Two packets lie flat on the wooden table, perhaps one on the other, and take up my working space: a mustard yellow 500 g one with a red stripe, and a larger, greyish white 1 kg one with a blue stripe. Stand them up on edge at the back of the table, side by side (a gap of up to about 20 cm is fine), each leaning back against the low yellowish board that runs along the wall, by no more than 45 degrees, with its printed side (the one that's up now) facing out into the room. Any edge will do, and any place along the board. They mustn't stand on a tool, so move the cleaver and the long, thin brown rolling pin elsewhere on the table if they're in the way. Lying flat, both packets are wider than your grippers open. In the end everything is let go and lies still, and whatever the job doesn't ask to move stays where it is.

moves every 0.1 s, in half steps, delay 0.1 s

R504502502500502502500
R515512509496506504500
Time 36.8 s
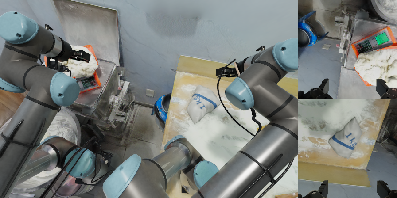C560 R586638356504587548400500510087 L425635377507587549401501511087

R530526519493516511500
R551544533489526515500
R569564548484536522500
R586586562480544526500
R597608573475554528500
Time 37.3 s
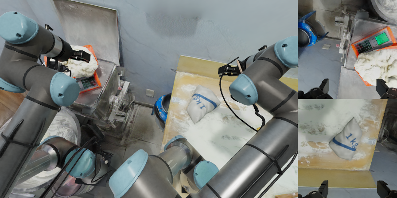C560 R592644361503590543403493521087 L425635377507587549401501511087

R604632583471560531500
R605654589469568529500
R603674591466572527500
R597690589464574525500
R588702586464574521500
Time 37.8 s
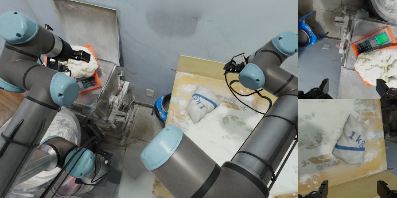C560 R608666373500596527417485554087 L425635377507587549401501511087

R578708581463574517500
R565710572465570513500
R552702563467566509500
R539690553470560505500
R530668543474552502500
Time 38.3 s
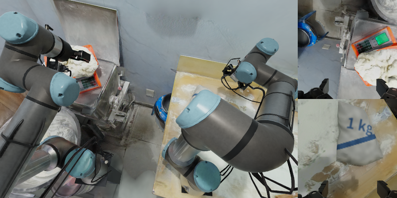C560 R619697384499600509444492582087 L425635377507587549401501511087

R521638532480542500500
R514602523486530499500
R507566515490518499500
R505538510494510501500
R503520506498506500500
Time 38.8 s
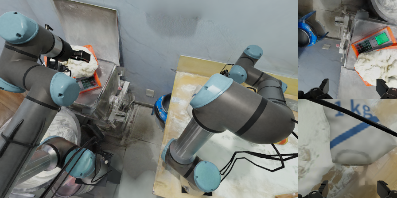C560 R621714388500600500459500591087 L425635377507587549401501511087

R500508504
R500504502
hold
hold
hold
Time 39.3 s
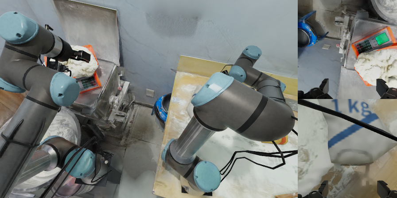C560 R621715388500600500461500592087 L425635377507587549401501511087

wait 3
R502530502
R504596504
R502658500
R500672498
R498638496
R497590494
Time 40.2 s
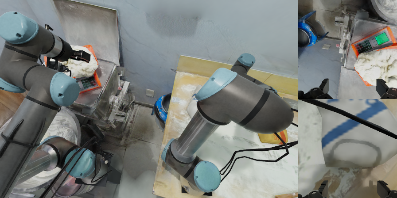C560 R621732389500600500461500592087 L425635377507587549401501511087

R498550496
R500524498
R500512498
R502504500
hold
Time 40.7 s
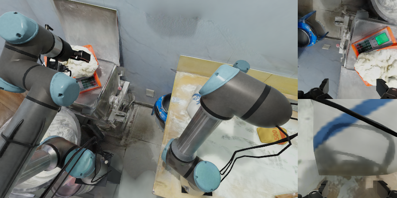C560 R621738388500600500461500592087 L425635377507587549401501511087

hold
hold
hold
R489498495500502500488
R479498490498502500488
R477498490500502500488
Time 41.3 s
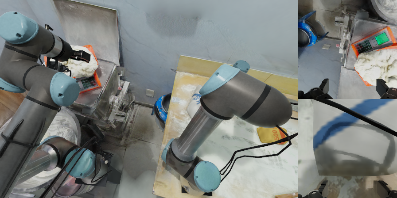C560 R621739388500600500461500592087 L425635377507587549401501511087

R469498487
R464498483500504500494
R460498482
R456498480500506500500
R454498478500508500500
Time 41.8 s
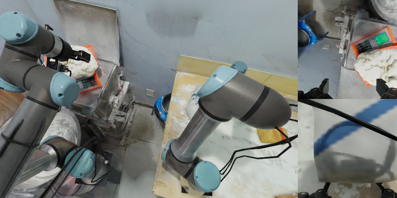C560 R616738386500600500462500593075 L425635377507587549401501511087

R452498478500508500500
R458498480500508500500
R458498482500506500500
R458498482500506500500
R456498482500506500500
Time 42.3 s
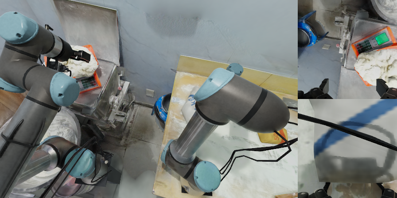C560 R610738383500600500466500594076 L425635377507587549401501511087

R454500480500508500500
R452500480500508500500
R452500478500508500500
R456498482500506500500
R456498482500506498500
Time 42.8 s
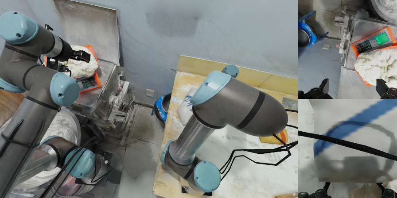C560 R603738380500600500470500595076 L425635377507587549401501511087

R456498484500506498500
R454498482500506500500
R452500482500508500500
R452500482500508500500
R450500483500508500500
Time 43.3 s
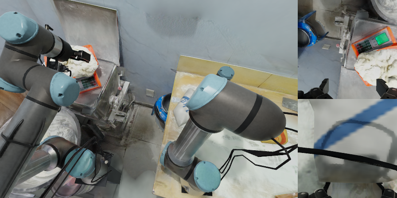C560 R597738377500600499473501596076 L425635377507587549401501511087

R456498484500506500500
R456498484500506500500
R456498484502506500500
R454498484502506500500
R452500484502508500500
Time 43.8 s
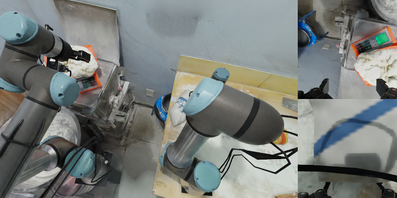C560 R591738375500600500476500597076 L425635377507587549401501511087

R450500484500508500500
R450500484500508500500
R455500486500506500500
R455498486500506500500
R455498488500506500500
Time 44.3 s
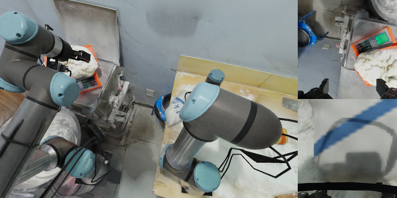C560 R584738372500600500480500598076 L425635377507587549401501511087

R453498486500506500500
R453500486500508500500
R453500486500506500500
R455500488500506500500
R459500490500506500500
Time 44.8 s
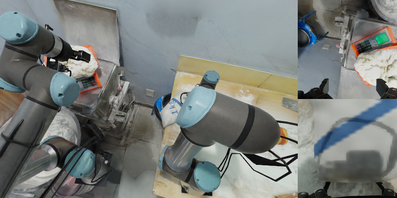C560 R577738371500600500484500599076 L425635377507587549401501511087

R467500491
R473498492
R479498494
R484498495
R488500497
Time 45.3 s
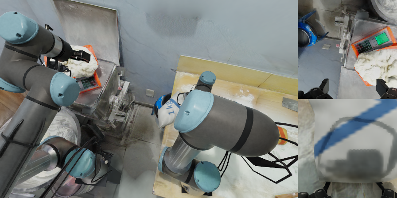C560 R573738370500600499485501599076 L425635377507587549401501511087

R500494498
R510488501
R512476501
R514464503
R512456503
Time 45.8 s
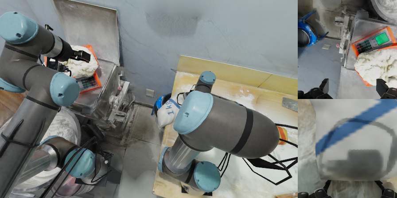C560 R574737369500600499486501599076 L425635377507587549401501511087

R508460501
R504470502
R502480502
R500488502
R500494502
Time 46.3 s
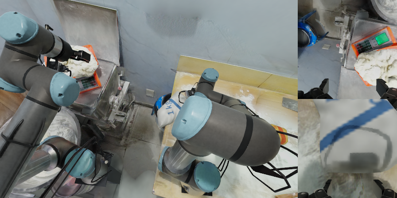C560 R575732369500600499486501599076 L425635377507587549401501511087

R500496500
hold
hold
hold
hold
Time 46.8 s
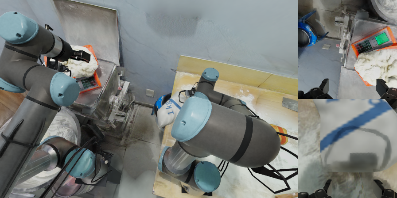C560 R575732370500600500486500599076 L425635377507587549401501511087

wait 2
R500490500500500500512
R500478500500500500512
R500478500500500500512
R500480502500500500512
R500488502500500500507
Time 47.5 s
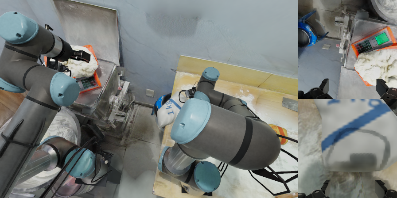C560 R575730369500600500486500599088 L425635377507587549401501511087

R500492502
R500496502
hold
hold
hold
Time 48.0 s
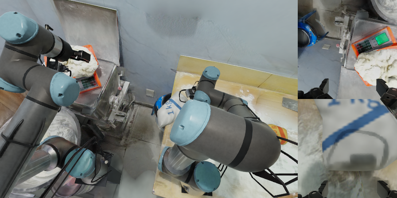C560 R575729370500600500486500599087 L425635377507587549401501511087

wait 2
R496498504498500500500
R488490517492496499500
R471480539486492497500
R449468561475484494500
R425454581469478491500
R398440596463474487500
R373428602458468482500
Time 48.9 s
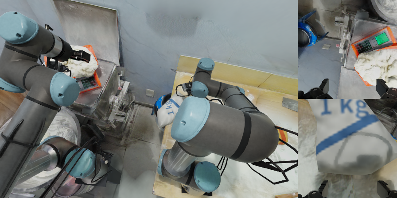C560 R568724378503599489479511597087 L425635377507587549401501511087

R353420600458466478500
R338416591457464474500
R332418578461464471500
R339424561467466473500
R357434543474470474500
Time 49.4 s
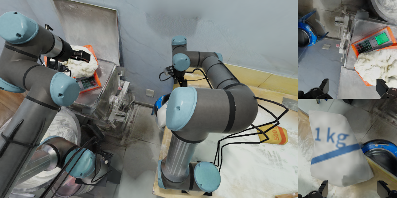C560 R546712392518594470465535587087 L425635377507587549401501511087

R390452528480476480500
R427468517487484487500
R457484508493490493500
R478494504496496496500
R490498501
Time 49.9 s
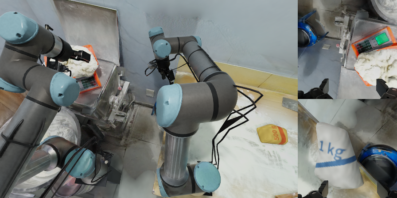C560 R532705396529589465460544580087 L425635377507587549401501511087

R496502500
hold
hold
hold
hold
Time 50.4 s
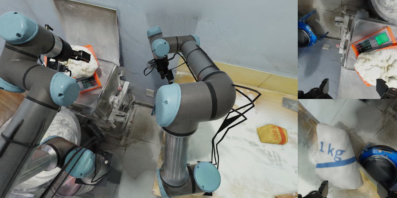C560 R532705396529589465460545580087 L425635377507587549401501511087

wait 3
R497512488493496495500
R488542461478486480500
R479580422454468460500
R470610388432446436500
R462626373414424418500
R457624377407406404500
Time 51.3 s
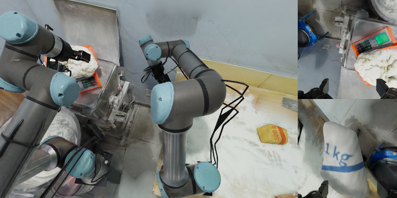C560 R529716386551573454460567562087 L425635377507587549401501511087

R450614398409396404500
R449596426420398413500
R454574456438416433500
R464550477458442458500
R477530490476464476500
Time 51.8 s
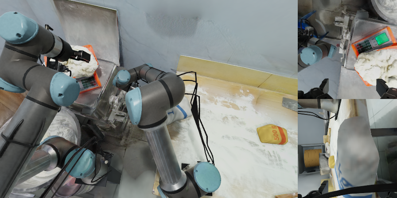C560 R523731373593522469480597511087 L425635377507587549401501511087

R486516495487482487500
R494506499493492495500
R496502498
hold
hold
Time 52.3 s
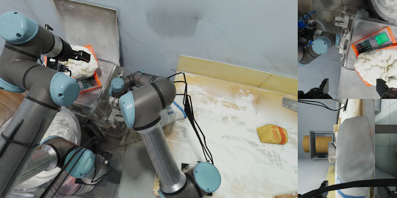C560 R521733372596516475485599504087 L425635377507587549401501511087

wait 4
R531500493499500490500
R588498478495500472500
R616496471493500465500
R604498474493500469500
R573498481494500478500
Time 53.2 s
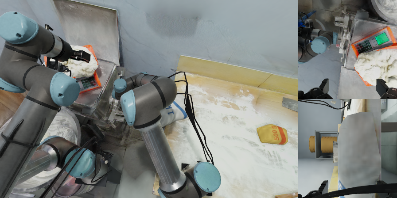C560 R530733370597505475495600502087 L425635377507587549401501511087

R543500490495500488500
R522500494497500494500
R512500497
R506500497
hold
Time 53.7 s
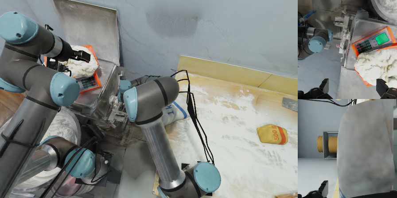C560 R535733368597500475500600500087 L425635377507587549401501511087

hold
hold
R498500500500500500460
R498500500500500500460
R498500500500500500460
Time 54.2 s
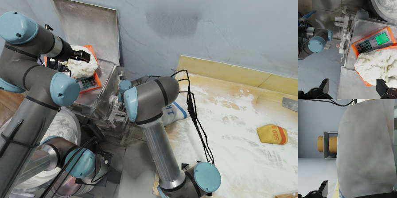C560 R536733368597500475500600500087 L425635377507587549401501511087

hold
R498500502500500502460
R498500502500500502460
R498500502500498502460
R500500500500498500460
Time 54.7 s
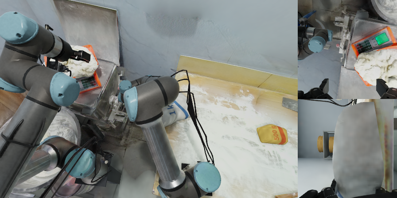C560 R536733368597500475500600500057 L425635377507587549401501511087

R500498500500500500460
R500498500500500500460
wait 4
R502488500
R502476500
R502464500
R502458500
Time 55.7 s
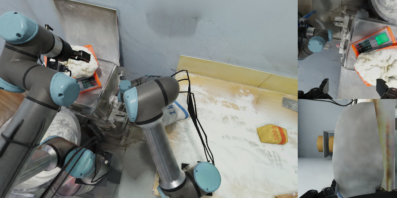C560 R535731368597500475500600500056 L425635377507587549401501511087

R500454500
R500454500
R500466500
R500478500
R500488500
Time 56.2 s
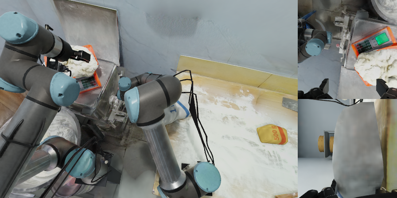C560 R535725368597500475500600500056 L425635377507587549401501511087

R500494500
hold
hold
hold
hold
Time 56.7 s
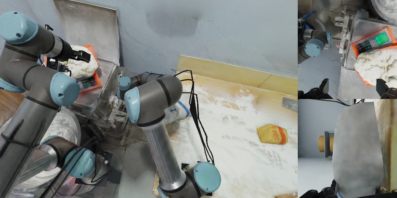C560 R535724368597500475500600500056 L425635377507587549401501511087

hold
R513502509504502502490
R551500529517508508490
R604494561536516515490
R667480589554526521490
R723464606572534521490
R689466587560528517490
R716450582567530512490
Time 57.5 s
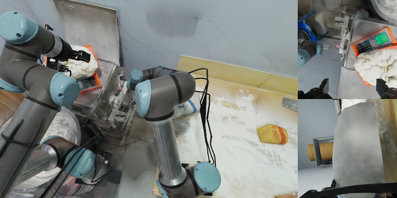C560 R556722380593516466492597524056 L425635377507587549401501511087

R725436570567532506490
R726428557566532502490
R695434540556526499490
R637450524540518498490
R585468512524512498490
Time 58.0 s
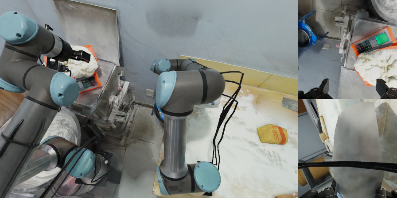C560 R587713389587530460496584554056 L425635377507587549401501511087

R545482506512506499490
R522490504506502499490
R510496501
R506498501
hold
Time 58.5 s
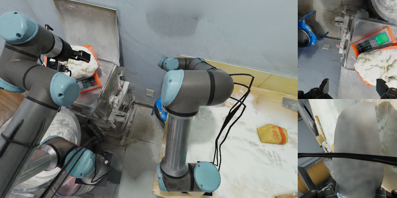C560 R592711389586532460497581559056 L425635377507587549401501511087

hold
hold
R513502505502502500490
R550508519512508503490
R604512539524516504490
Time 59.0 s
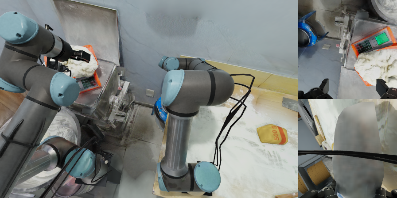C560 R593711390586532460498580559056 L425635377507587549401501511087

R660514554537522505490
R698510558545524504490
R710504551544524502490
R680498538538520500490
R629496522526514500490
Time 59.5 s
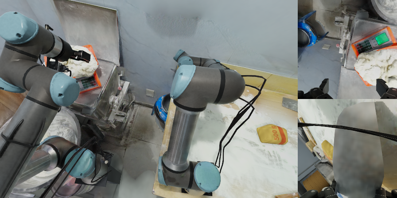C560 R619712397580542458503567574056 L425635377507587549401501511087

R578498513516508499490
R541500506508504499490
R518502504
R508502503
R504504502
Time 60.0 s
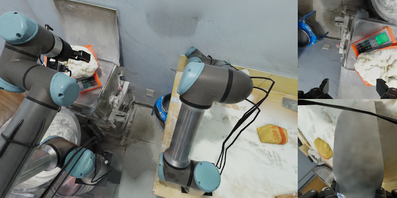C560 R628711399579545458506562578056 L425635377507587549401501511087

hold
hold
hold
hold
hold
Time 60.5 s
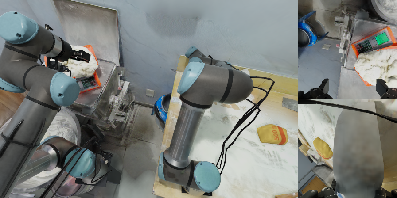C560 R629712399579545458506562578056 L425635377507587549401501511087

R498502504
R501506508502500500490
R501508510504500500490
R501510512
R501510512506500499490
R501510512
R501508510
R501508510504500500490
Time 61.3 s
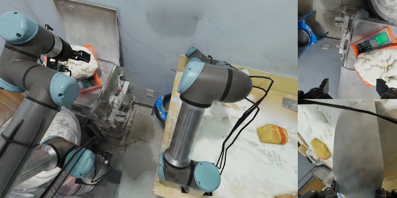C560 R629713401579546459507560580056 L425635377507587549401501511087

R501508508
R501506508
R501506508504500500490
R501506508
R501506506
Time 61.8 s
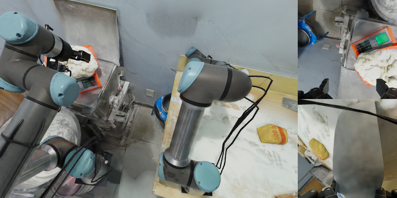C560 R629714402579546460507559581056 L425635377507587549401501511087

R501506506
R501506506504500500490
R503506506
R503506506
R503506506
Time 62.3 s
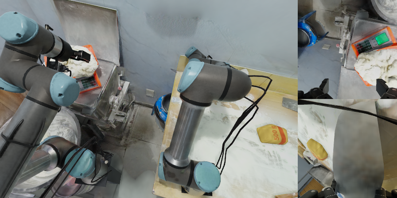C560 R630715403579547461507557582056 L425635377507587549401501511087

R501506506
R500504504
R500502504
hold
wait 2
R500500500502500502522
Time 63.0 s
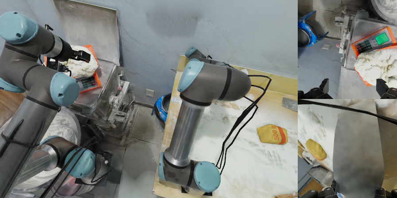C560 R630716403579547461507557582056 L425635377507587549401501511087

R498500500502500502522
R498500502502500502522
R498498500502500502522
R498498500502500500522
R498498500502500500508
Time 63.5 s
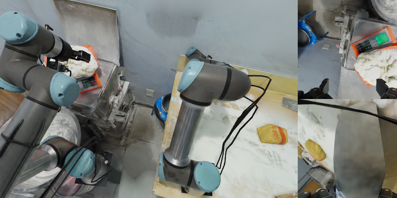C560 R630716404579547461507557582078 L425635377507587549401501511087

hold
hold
R483490508
R448470527
R415450542
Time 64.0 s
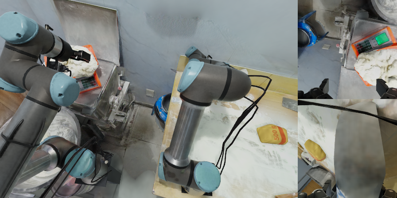C560 R629715404579548461507556583078 L425635377507587549401501511087

R406442547
R425452537
R450468523
R471482513
R487490507
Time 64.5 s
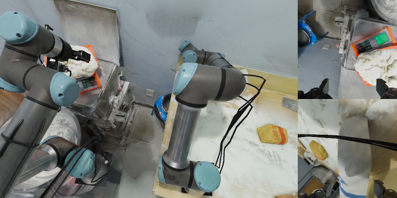C560 R618709409579548461507556583078 L425635377507587549401501511087

R492496505
R496498502
hold
hold
hold
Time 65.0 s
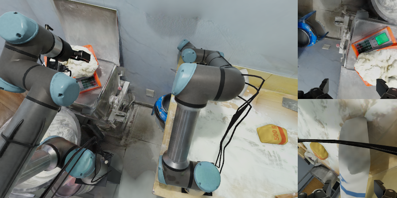C560 R617708410579548461507556583078 L425635377507587549401501511087

hold
R516470476502506504500
R543402420513516509500
R563342360525524514500
R558356368523522512500
R550366369523520512500
R532412409517514508500
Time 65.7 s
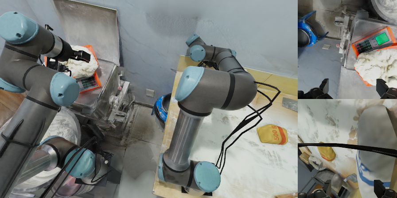C560 R623692396573555459511549586078 L425635377507587549401501511087

R519446440511510505500
R511470465506506503500
R506486481
R503494490
R501498494
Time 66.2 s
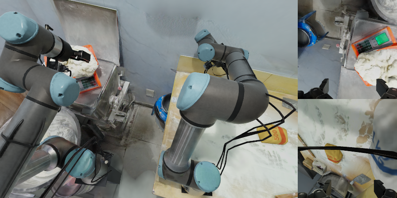C560 R625685389570558459514545588078 L425635377507587549401501511087

hold
hold
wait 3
R508504497500500502500
R529518487499506508500
R560536470500514518500
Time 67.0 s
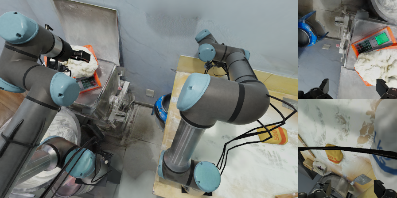C560 R626685388569559459514545588078 L425635377507587549401501511087

R598558449501522530500
R634582427504530544500
R666600406509534553500
R692612386516538561500
R654590407515530549500
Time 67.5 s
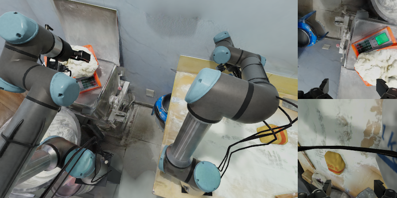C560 R644696378550572451517547587078 L425635377507587549401501511087

R665594392523530550500
R678596379531530551500
R700602357541532554500
R660580381534524543500
R669578368542524538500
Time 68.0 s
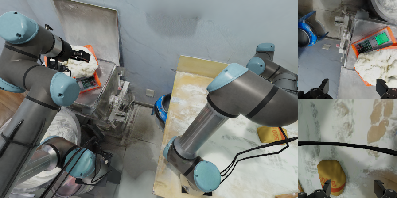C560 R671711360520588457519539590078 L425635377507587549401501511087

R674570357547522532500
R686568338555522527500
R647552370544516520500
R644546362545514514500
R634538361543512508500
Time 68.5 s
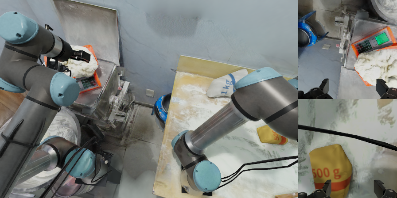C560 R695720340502598479525520595078 L425635377507587549401501511087

R628532362543510504500
R613526371538510502500
R585518398528508501500
R556512431518504500500
R534506459510502499500
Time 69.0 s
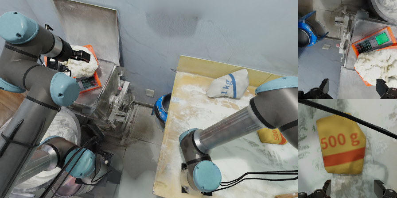C560 R712724322499600498529503596078 L425635377507587549401501511087

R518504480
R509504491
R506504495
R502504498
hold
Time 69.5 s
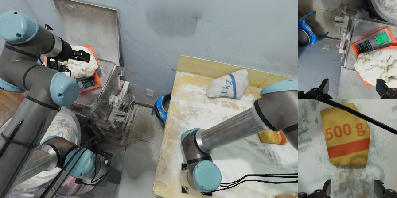C560 R714724319500600500529500596078 L425635377507587549401501511087

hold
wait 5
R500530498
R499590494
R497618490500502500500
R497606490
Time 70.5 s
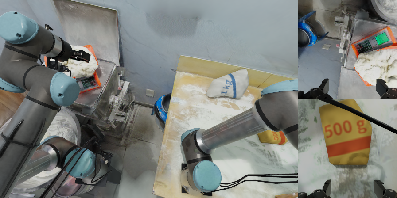C560 R714730319500600500529500596078 L425635377507587549401501511087

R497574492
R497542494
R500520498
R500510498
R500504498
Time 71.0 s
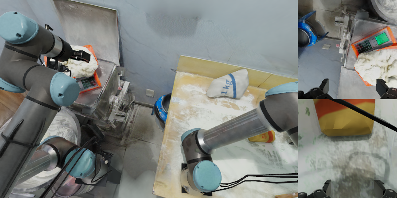C560 R714739318500600500530500595078 L425635377507587549401501511087

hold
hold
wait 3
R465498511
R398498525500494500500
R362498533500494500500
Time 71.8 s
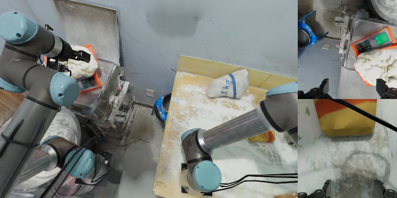C560 R711740318499600500530501595078 L425635377507587549401501511087

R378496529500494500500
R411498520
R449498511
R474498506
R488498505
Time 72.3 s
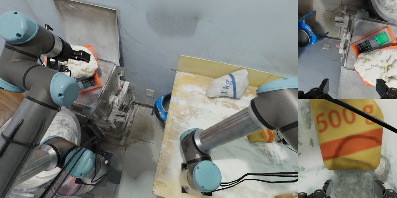C560 R697740321499600500528501596078 L425635377507587549401501511087

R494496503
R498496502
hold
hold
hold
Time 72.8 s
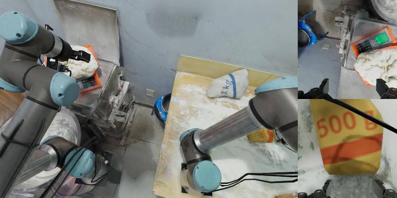C560 R696739321499600500528501596078 L425635377507587549401501511087

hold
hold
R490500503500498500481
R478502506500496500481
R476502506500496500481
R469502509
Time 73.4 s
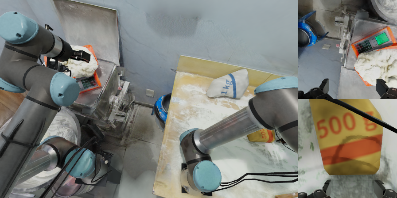C560 R695739322500600500527500596071 L425635377507587549401501511087

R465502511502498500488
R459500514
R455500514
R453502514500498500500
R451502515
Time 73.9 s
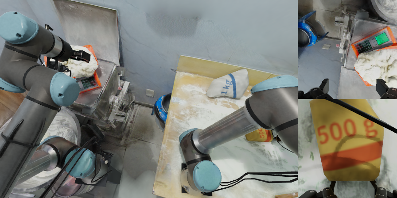C560 R689739324500600500526500597059 L425635377507587549401501511087

R457502514
R455502514
R455502514
R453500514
R451500513500498500500
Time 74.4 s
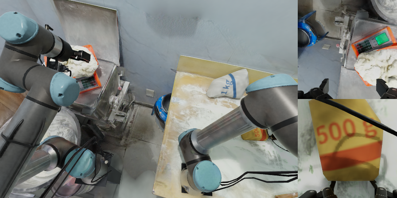C560 R683739326500600500525500597059 L425635377507587549401501511087

R451500513
R451502513
R457502512
R457502512
R455502512
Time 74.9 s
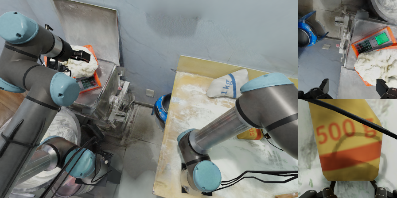C560 R676739328500600500525500597059 L425635377507587549401501511087

R453502514500498500500
R451502515
R451502515
R451500515
R457500512
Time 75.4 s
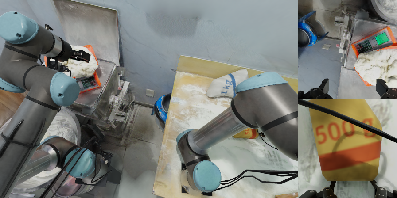C560 R669739330500600500524500597059 L425635377507587549401501511087

R455500512500498500500
R455502512
R453502512
R451502513
R451502513500498500500
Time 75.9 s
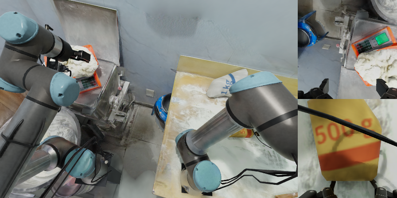C560 R663739332500600500523500597059 L425635377507587549401501511087

R451502513
R457502510
R455502510
R455500510500498500500
R453500512
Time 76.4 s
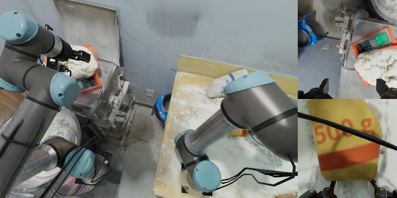C560 R656739334500600500522500597059 L425635377507587549401501511087

R451500513
R451502513
R451502513500498500500
R457502510
R455502510
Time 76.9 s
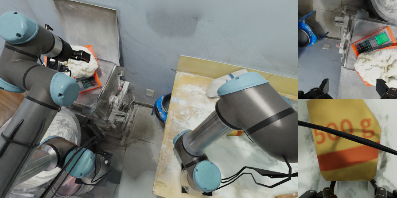C560 R649739336500600500521500598059 L425635377507587549401501511087

R455502510
R453502510500498500500
R451502513
R451502513
R451502513500498500500
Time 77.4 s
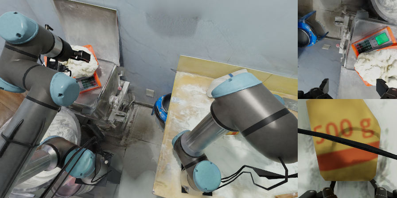C560 R642739337500600500521500598059 L425635377507587549401501511087

R457500510
R455500510
R455500510500498502500
R453502510
R451502511
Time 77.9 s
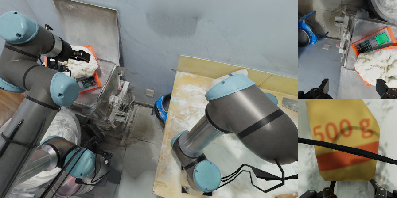C560 R636739339500600500520500598059 L425635377507587549401501511087

R449502511500498500500
R449502511
R455502508
R455502508
R455502508500498500500
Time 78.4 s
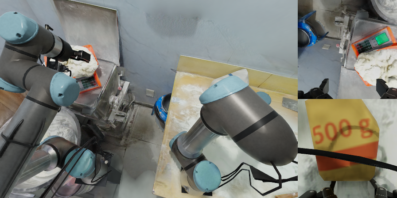C560 R629739341500600500519500598059 L425635377507587549401501511087

R453502508
R453502510
R451502511
R451502511500498500500
R455502508
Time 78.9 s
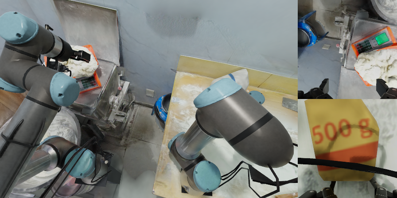C560 R622739342500600500518500598059 L425635377507587549401501511087

R455500508
R455500508500498500500
R453500508
R451502509
R451502509498498502500
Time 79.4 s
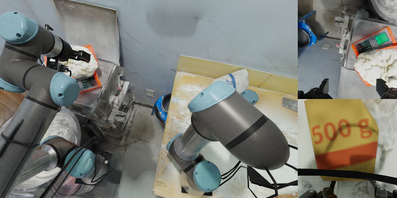C560 R615739344501600500517499599059 L425635377507587549401501511087

R451502509
R457502508
R455502508
R455502508500498500500
R453502508
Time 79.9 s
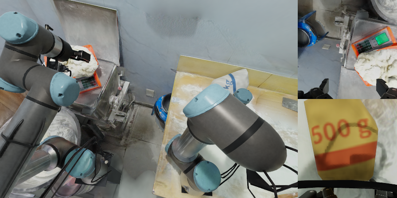C560 R609739345500600500516500599059 L425635377507587549401501511087

R451502509
R451502509
R453502508
R456502506500498500500
R466502505
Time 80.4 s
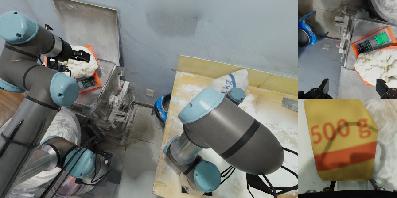C560 R602739347500600500516500599059 L425635377507587549401501511087

R470502505
R472502505
R472502503
R472500503
R472500503
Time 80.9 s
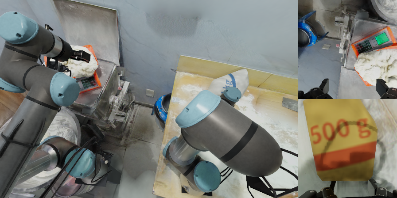C560 R598739348500600500515500599059 L425635377507587549401501511087

R474500502
R476502502
R478502502
R482502502500498500500
R484502501
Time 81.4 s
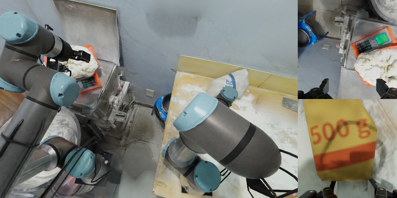C560 R594739348500600500515500599059 L425635377507587549401501511087

R484502501
R486502501
R486502499
R488502499
R490502499
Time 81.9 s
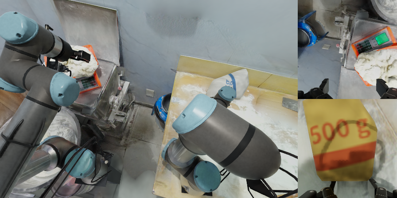C560 R592739349500600500514500599059 L425635377507587549401501511087

R490502501
R490502501
R490502501
R490502501
R490502499
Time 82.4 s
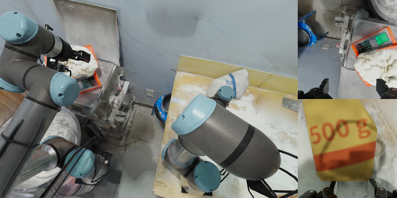C560 R591739349500600500514499599059 L425635377507587549401501511087

R490502499
R490502499
R490500499
R492500499
R494500499
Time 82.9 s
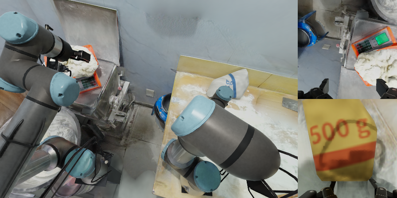C560 R590739349501600501514499599059 L425635377507587549401501511087

R496502498
R498502498
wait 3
R488502501
R476500504498498500500
R465500507
R459500508
R455500508
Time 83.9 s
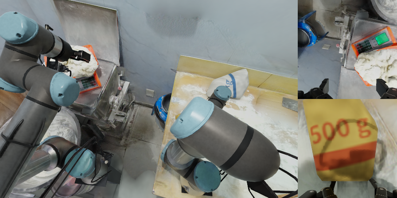C560 R586740349500600500514500599059 L425635377507587549401501511087

R453500510500498500500
R459498510
R457498508
R457498508
R455498508
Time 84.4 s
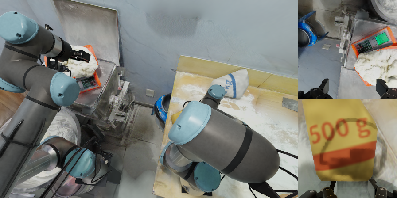C560 R580740351500600500513500599059 L425635377507587549401501511087

R453500508500498500500
R453500508
R453500508
R459500508
R457500508500498500500
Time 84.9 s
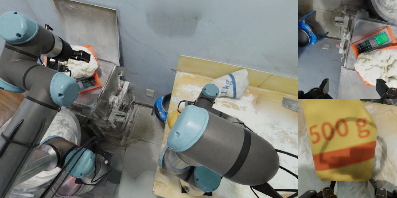C560 R573740352500600500512500599059 L425635377507587549401501511087

R457498508
R455498510
R455498510500498500500
R457498510
R459498510
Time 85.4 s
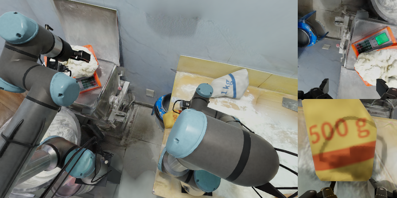C560 R566740353500600499511501599059 L425635377507587549401501511087

R463500509502498500500
R472500507
R478500506
R484500505
R488500503
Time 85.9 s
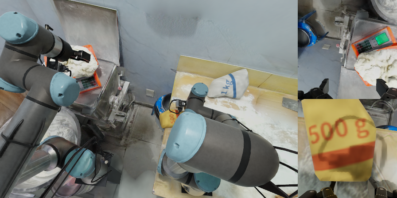C560 R561740354500600500510500599059 L425635377507587549401501511087

R490500503
R502494502
R514488501
R516476501
R518464500
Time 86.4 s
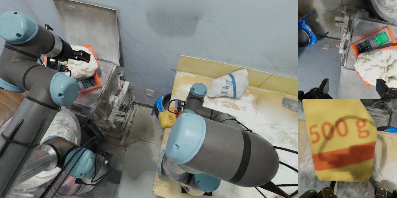C560 R561739353500600500510500599059 L425635377507587549401501511087

R514456503
R510458503
R506468503
R504478502
R502488502
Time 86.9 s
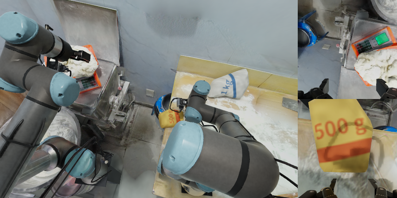C560 R562734353500600500510500599059 L425635377507587549401501511087

R502492502
R502496504
R502496504
R502498504
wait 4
R500488500500500500529
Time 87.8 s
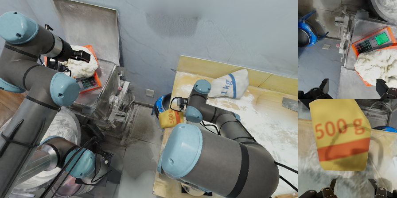C560 R563733354500600500510500599059 L425635377507587549401501511087

R500478498500500500529
R500478498500500500529
R498482498500500500529
R498488498500500500521
R498494498500500500506
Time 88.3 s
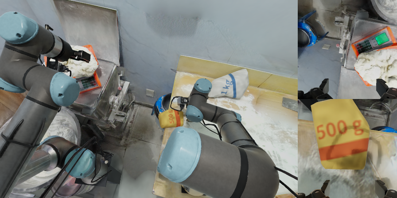C560 R563730354500600500510500599088 L425635377507587549401501511087

hold
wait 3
R496500502496498500500
R491498507490494499500
R477496516480486498500
R462494526469478495500
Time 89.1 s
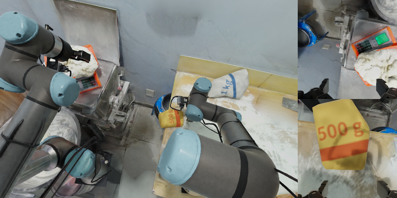C560 R562730354501600498509502600087 L425635377507587549401501511087

R443490535459470492500
R426486543449462487500
R406482547440454481500
R388480550436446476500
R372476550433440468500
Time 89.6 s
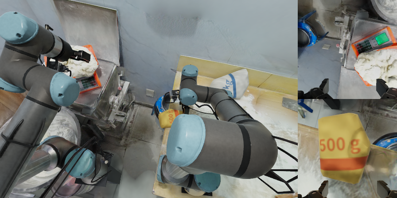C560 R552728360509596474492526596087 L425635377507587549401501511087

R358476549434436464500
R349474544438434460500
R345476536444434457500
R350478530450436458500
R361480521458442462500
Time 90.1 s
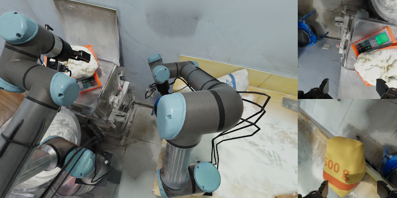C560 R530724367539579453471559575087 L425635377507587549401501511087

R381484515467450467500
R410490508478464476500
R442496505486476483500
R466500503491486491500
R484502501495492494500
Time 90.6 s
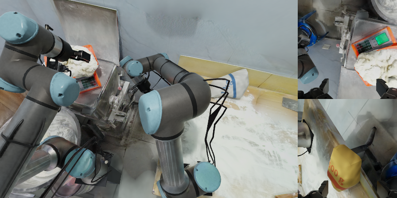C560 R515721368559566453466573560087 L425635377507587549401501511087

R492502501
R496502500
hold
hold
hold
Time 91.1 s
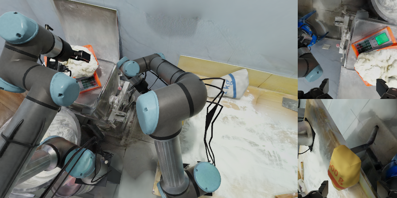C560 R514721369561565454466574558087 L425635377507587549401501511087

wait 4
R504524474483486488500
R511566425446450457500
R514598388411414428500
R512602386402404421500
R506578415422420435500
R503548449448446457500
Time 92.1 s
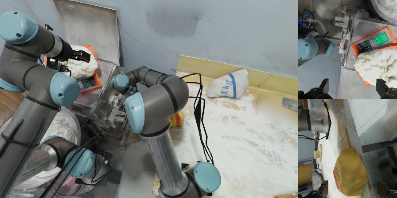C560 R516733356588529462477595520087 L425635377507587549401501511087

R500526476470470477500
R501512488485486489500
R499506494493494495500
R500502498
hold
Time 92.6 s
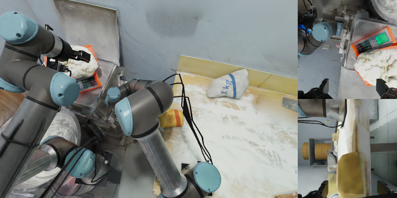C560 R516736353594516471485599505087 L425635377507587549401501511087

hold
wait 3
R529500491497500492500
R580498477494500474500
R606496468489500467500
R594498471489500471500
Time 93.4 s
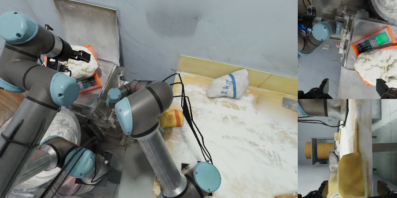C560 R521736352595510471491600503087 L425635377507587549401501511087

R566498478492500479500
R539498486495500488500
R521500492497500494500
R512500495
R506500497
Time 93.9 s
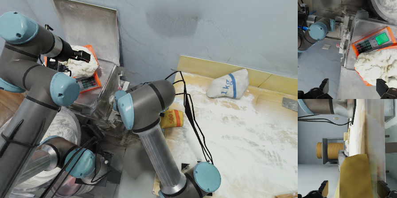C560 R529735349596501471500600501087 L425635377507587549401501511087

hold
hold
hold
hold
R498500500500500500460
R498500500500500500460
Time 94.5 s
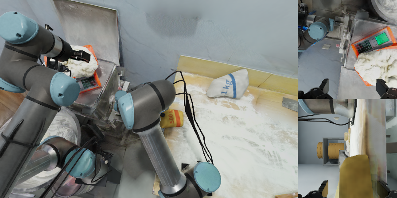C560 R529735349596500471500600500087 L425635377507587549401501511087

R498500500500500500460
hold
R498500500500500500460
R500500500500500500460
R500500500500500500460
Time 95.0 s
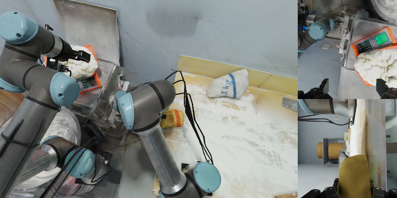C560 R529735349596500471500600500048 L425635377507587549401501511087

R500500500500500500460
R500500500500500500460
R500500500500500500461
R500500500500500500461
R500500500500500500461
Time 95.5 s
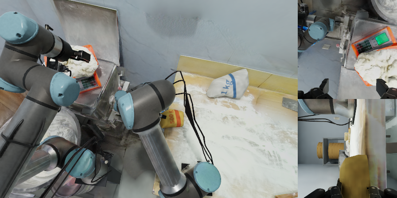C560 R529735349596500471500600500039 L425635377507587549401501511087

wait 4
R500488500
R500476500
R500464500
R500454500
R500450500
R500452500
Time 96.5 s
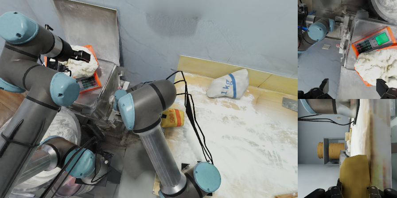C560 R529731349596500471500600500039 L425635377507587549401501511087

R500462500
R500474500
R500484500
R500490500
R500494500
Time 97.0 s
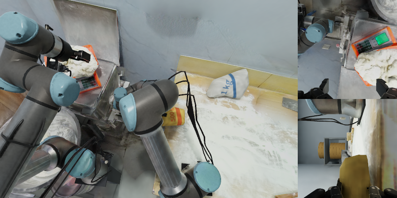C560 R529727349596500471500600500039 L425635377507587549401501511087

hold
hold
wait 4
R511504529506498501490
R540504603521496506490
R584500697541492508490
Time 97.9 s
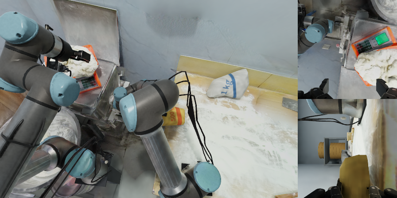C560 R530727351596501471500600501039 L425635377507587549401501511087

R632488777559490509490
R618486738553492507490
R639472742556492503490
R604476671540494500490
R593474642534496499490
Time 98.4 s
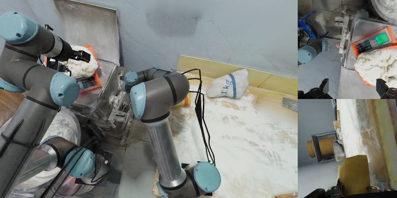C560 R546725385597512477495596527039 L425635377507587549401501511087

R565482592522498500490
R542490558514498499490
R525496532508500499490
R514500517
R507502509
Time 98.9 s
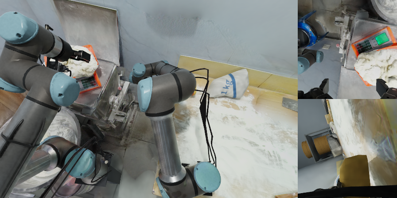C560 R554722396597513479495593536039 L425635377507587549401501511087

R505502506
R502502504
hold
hold
R513504533522506502490
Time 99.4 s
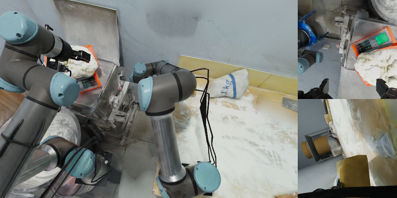C560 R555722397597513479495593537039 L425635377507587549401501511087

R550510608571518504490
R593508680619532503490
R609502697631538502490
R591498658606532500490
R564494605572522499490
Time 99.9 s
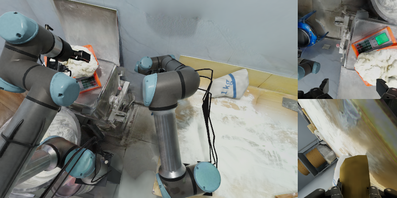C560 R565724417594525476501567574039 L425635377507587549401501511087

R537496557540512498490
R519496528520506500490
R509498513508502499490
R503498506
hold
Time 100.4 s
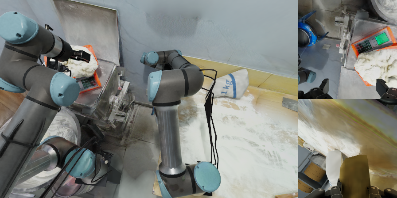C560 R569723424593529475506554584039 L425635377507587549401501511087

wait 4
R500506500
R500508504
R501512506
R503514510
R503514510
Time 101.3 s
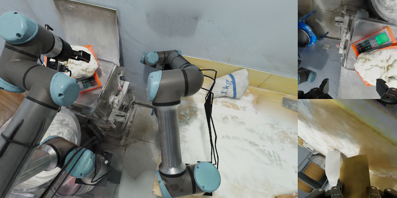C560 R569724425593528475506554584039 L425635377507587549401501511087

R503512510
R503512510
R503510510
R503510508
R503508508
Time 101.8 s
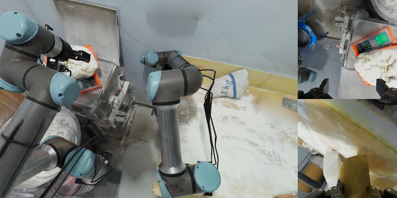C560 R569726426593528476505554584039 L425635377507587549401501511087

R505508508
R505508506
R505508506
R505506506
R503506506
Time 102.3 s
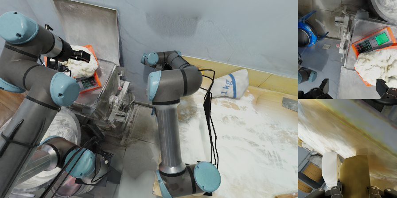C560 R570727427593528476505554584039 L425635377507587549401501511087

R503506506
R503506506
R503508508
R505508508
R503506506
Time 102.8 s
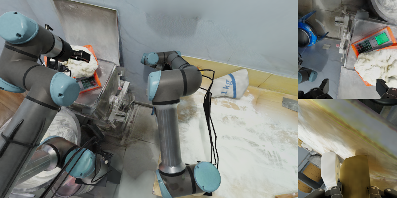C560 R570728427593528476505554584039 L425635377507587549401501511087

R502504504
R502502502
hold
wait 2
R502502502502500502526
R500500502502500502526
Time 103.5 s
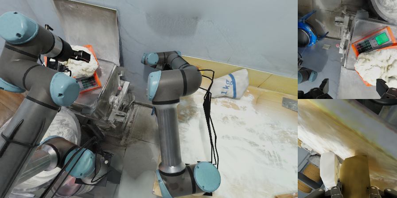C560 R570728428593529476505554584039 L425635377507587549401501511087

R498500502500500500526
R498498500500500500526
R498496500500500500526
R498496500500500500512
hold
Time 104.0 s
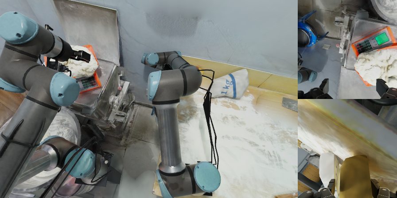C560 R570729428593529476505554584065 L425635377507587549401501511087

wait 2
R480494506
R443482517
R406472527
R396472526
R417478520
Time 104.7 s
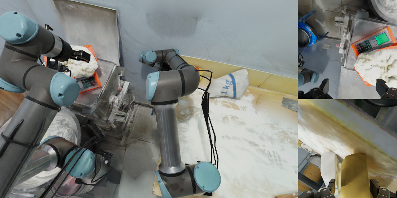C560 R563726430593529476505554584065 L425635377507587549401501511087

R445486511
R468494505
R484500501
R492502501
R498504500
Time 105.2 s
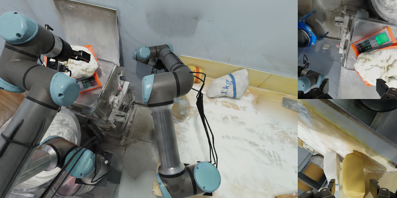C560 R556723432593529476505554584065 L425635377507587549401501511087

hold
hold
hold
hold
hold
hold
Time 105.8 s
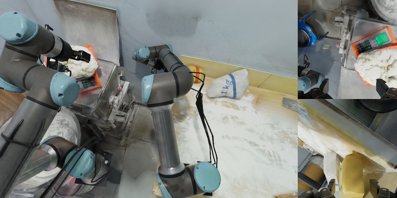C560 R556724432593529476505554584065 L425635377507587549401501511087

hold
R473462472
R426394414
R405360382
R414376395
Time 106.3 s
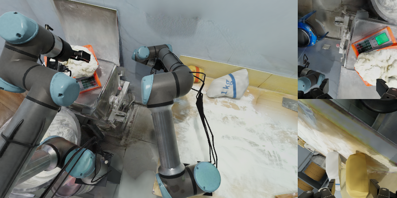C560 R552718427593529476505554584065 L425635377507587549401501511087

R439410421
R466448453
R482472476
R489486489
R493492495
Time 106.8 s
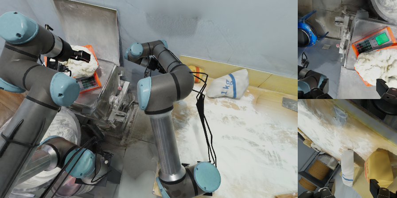C560 R545707417593529476505554584065 L425635377507587549401501511087

R496496498
hold
hold
hold
hold
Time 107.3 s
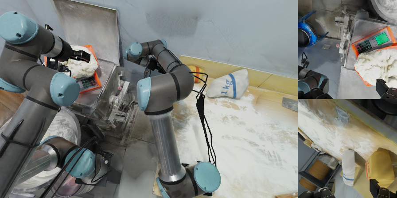C560 R544707417593529476505554584065 L425635377507587549401501511087

hold
hold
hold
hold
hold
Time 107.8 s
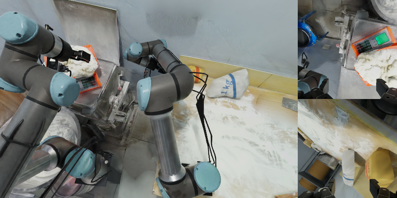C560 R544707417593529476505554584065 L425635377507587549401501511087

hold
hold
hold
hold
hold
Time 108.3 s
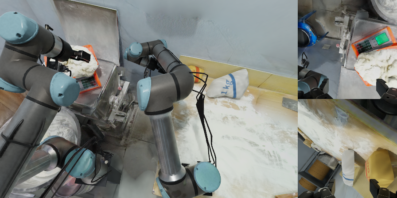C560 R544707417593529476505554584065 L425635377507587549401501511087

done
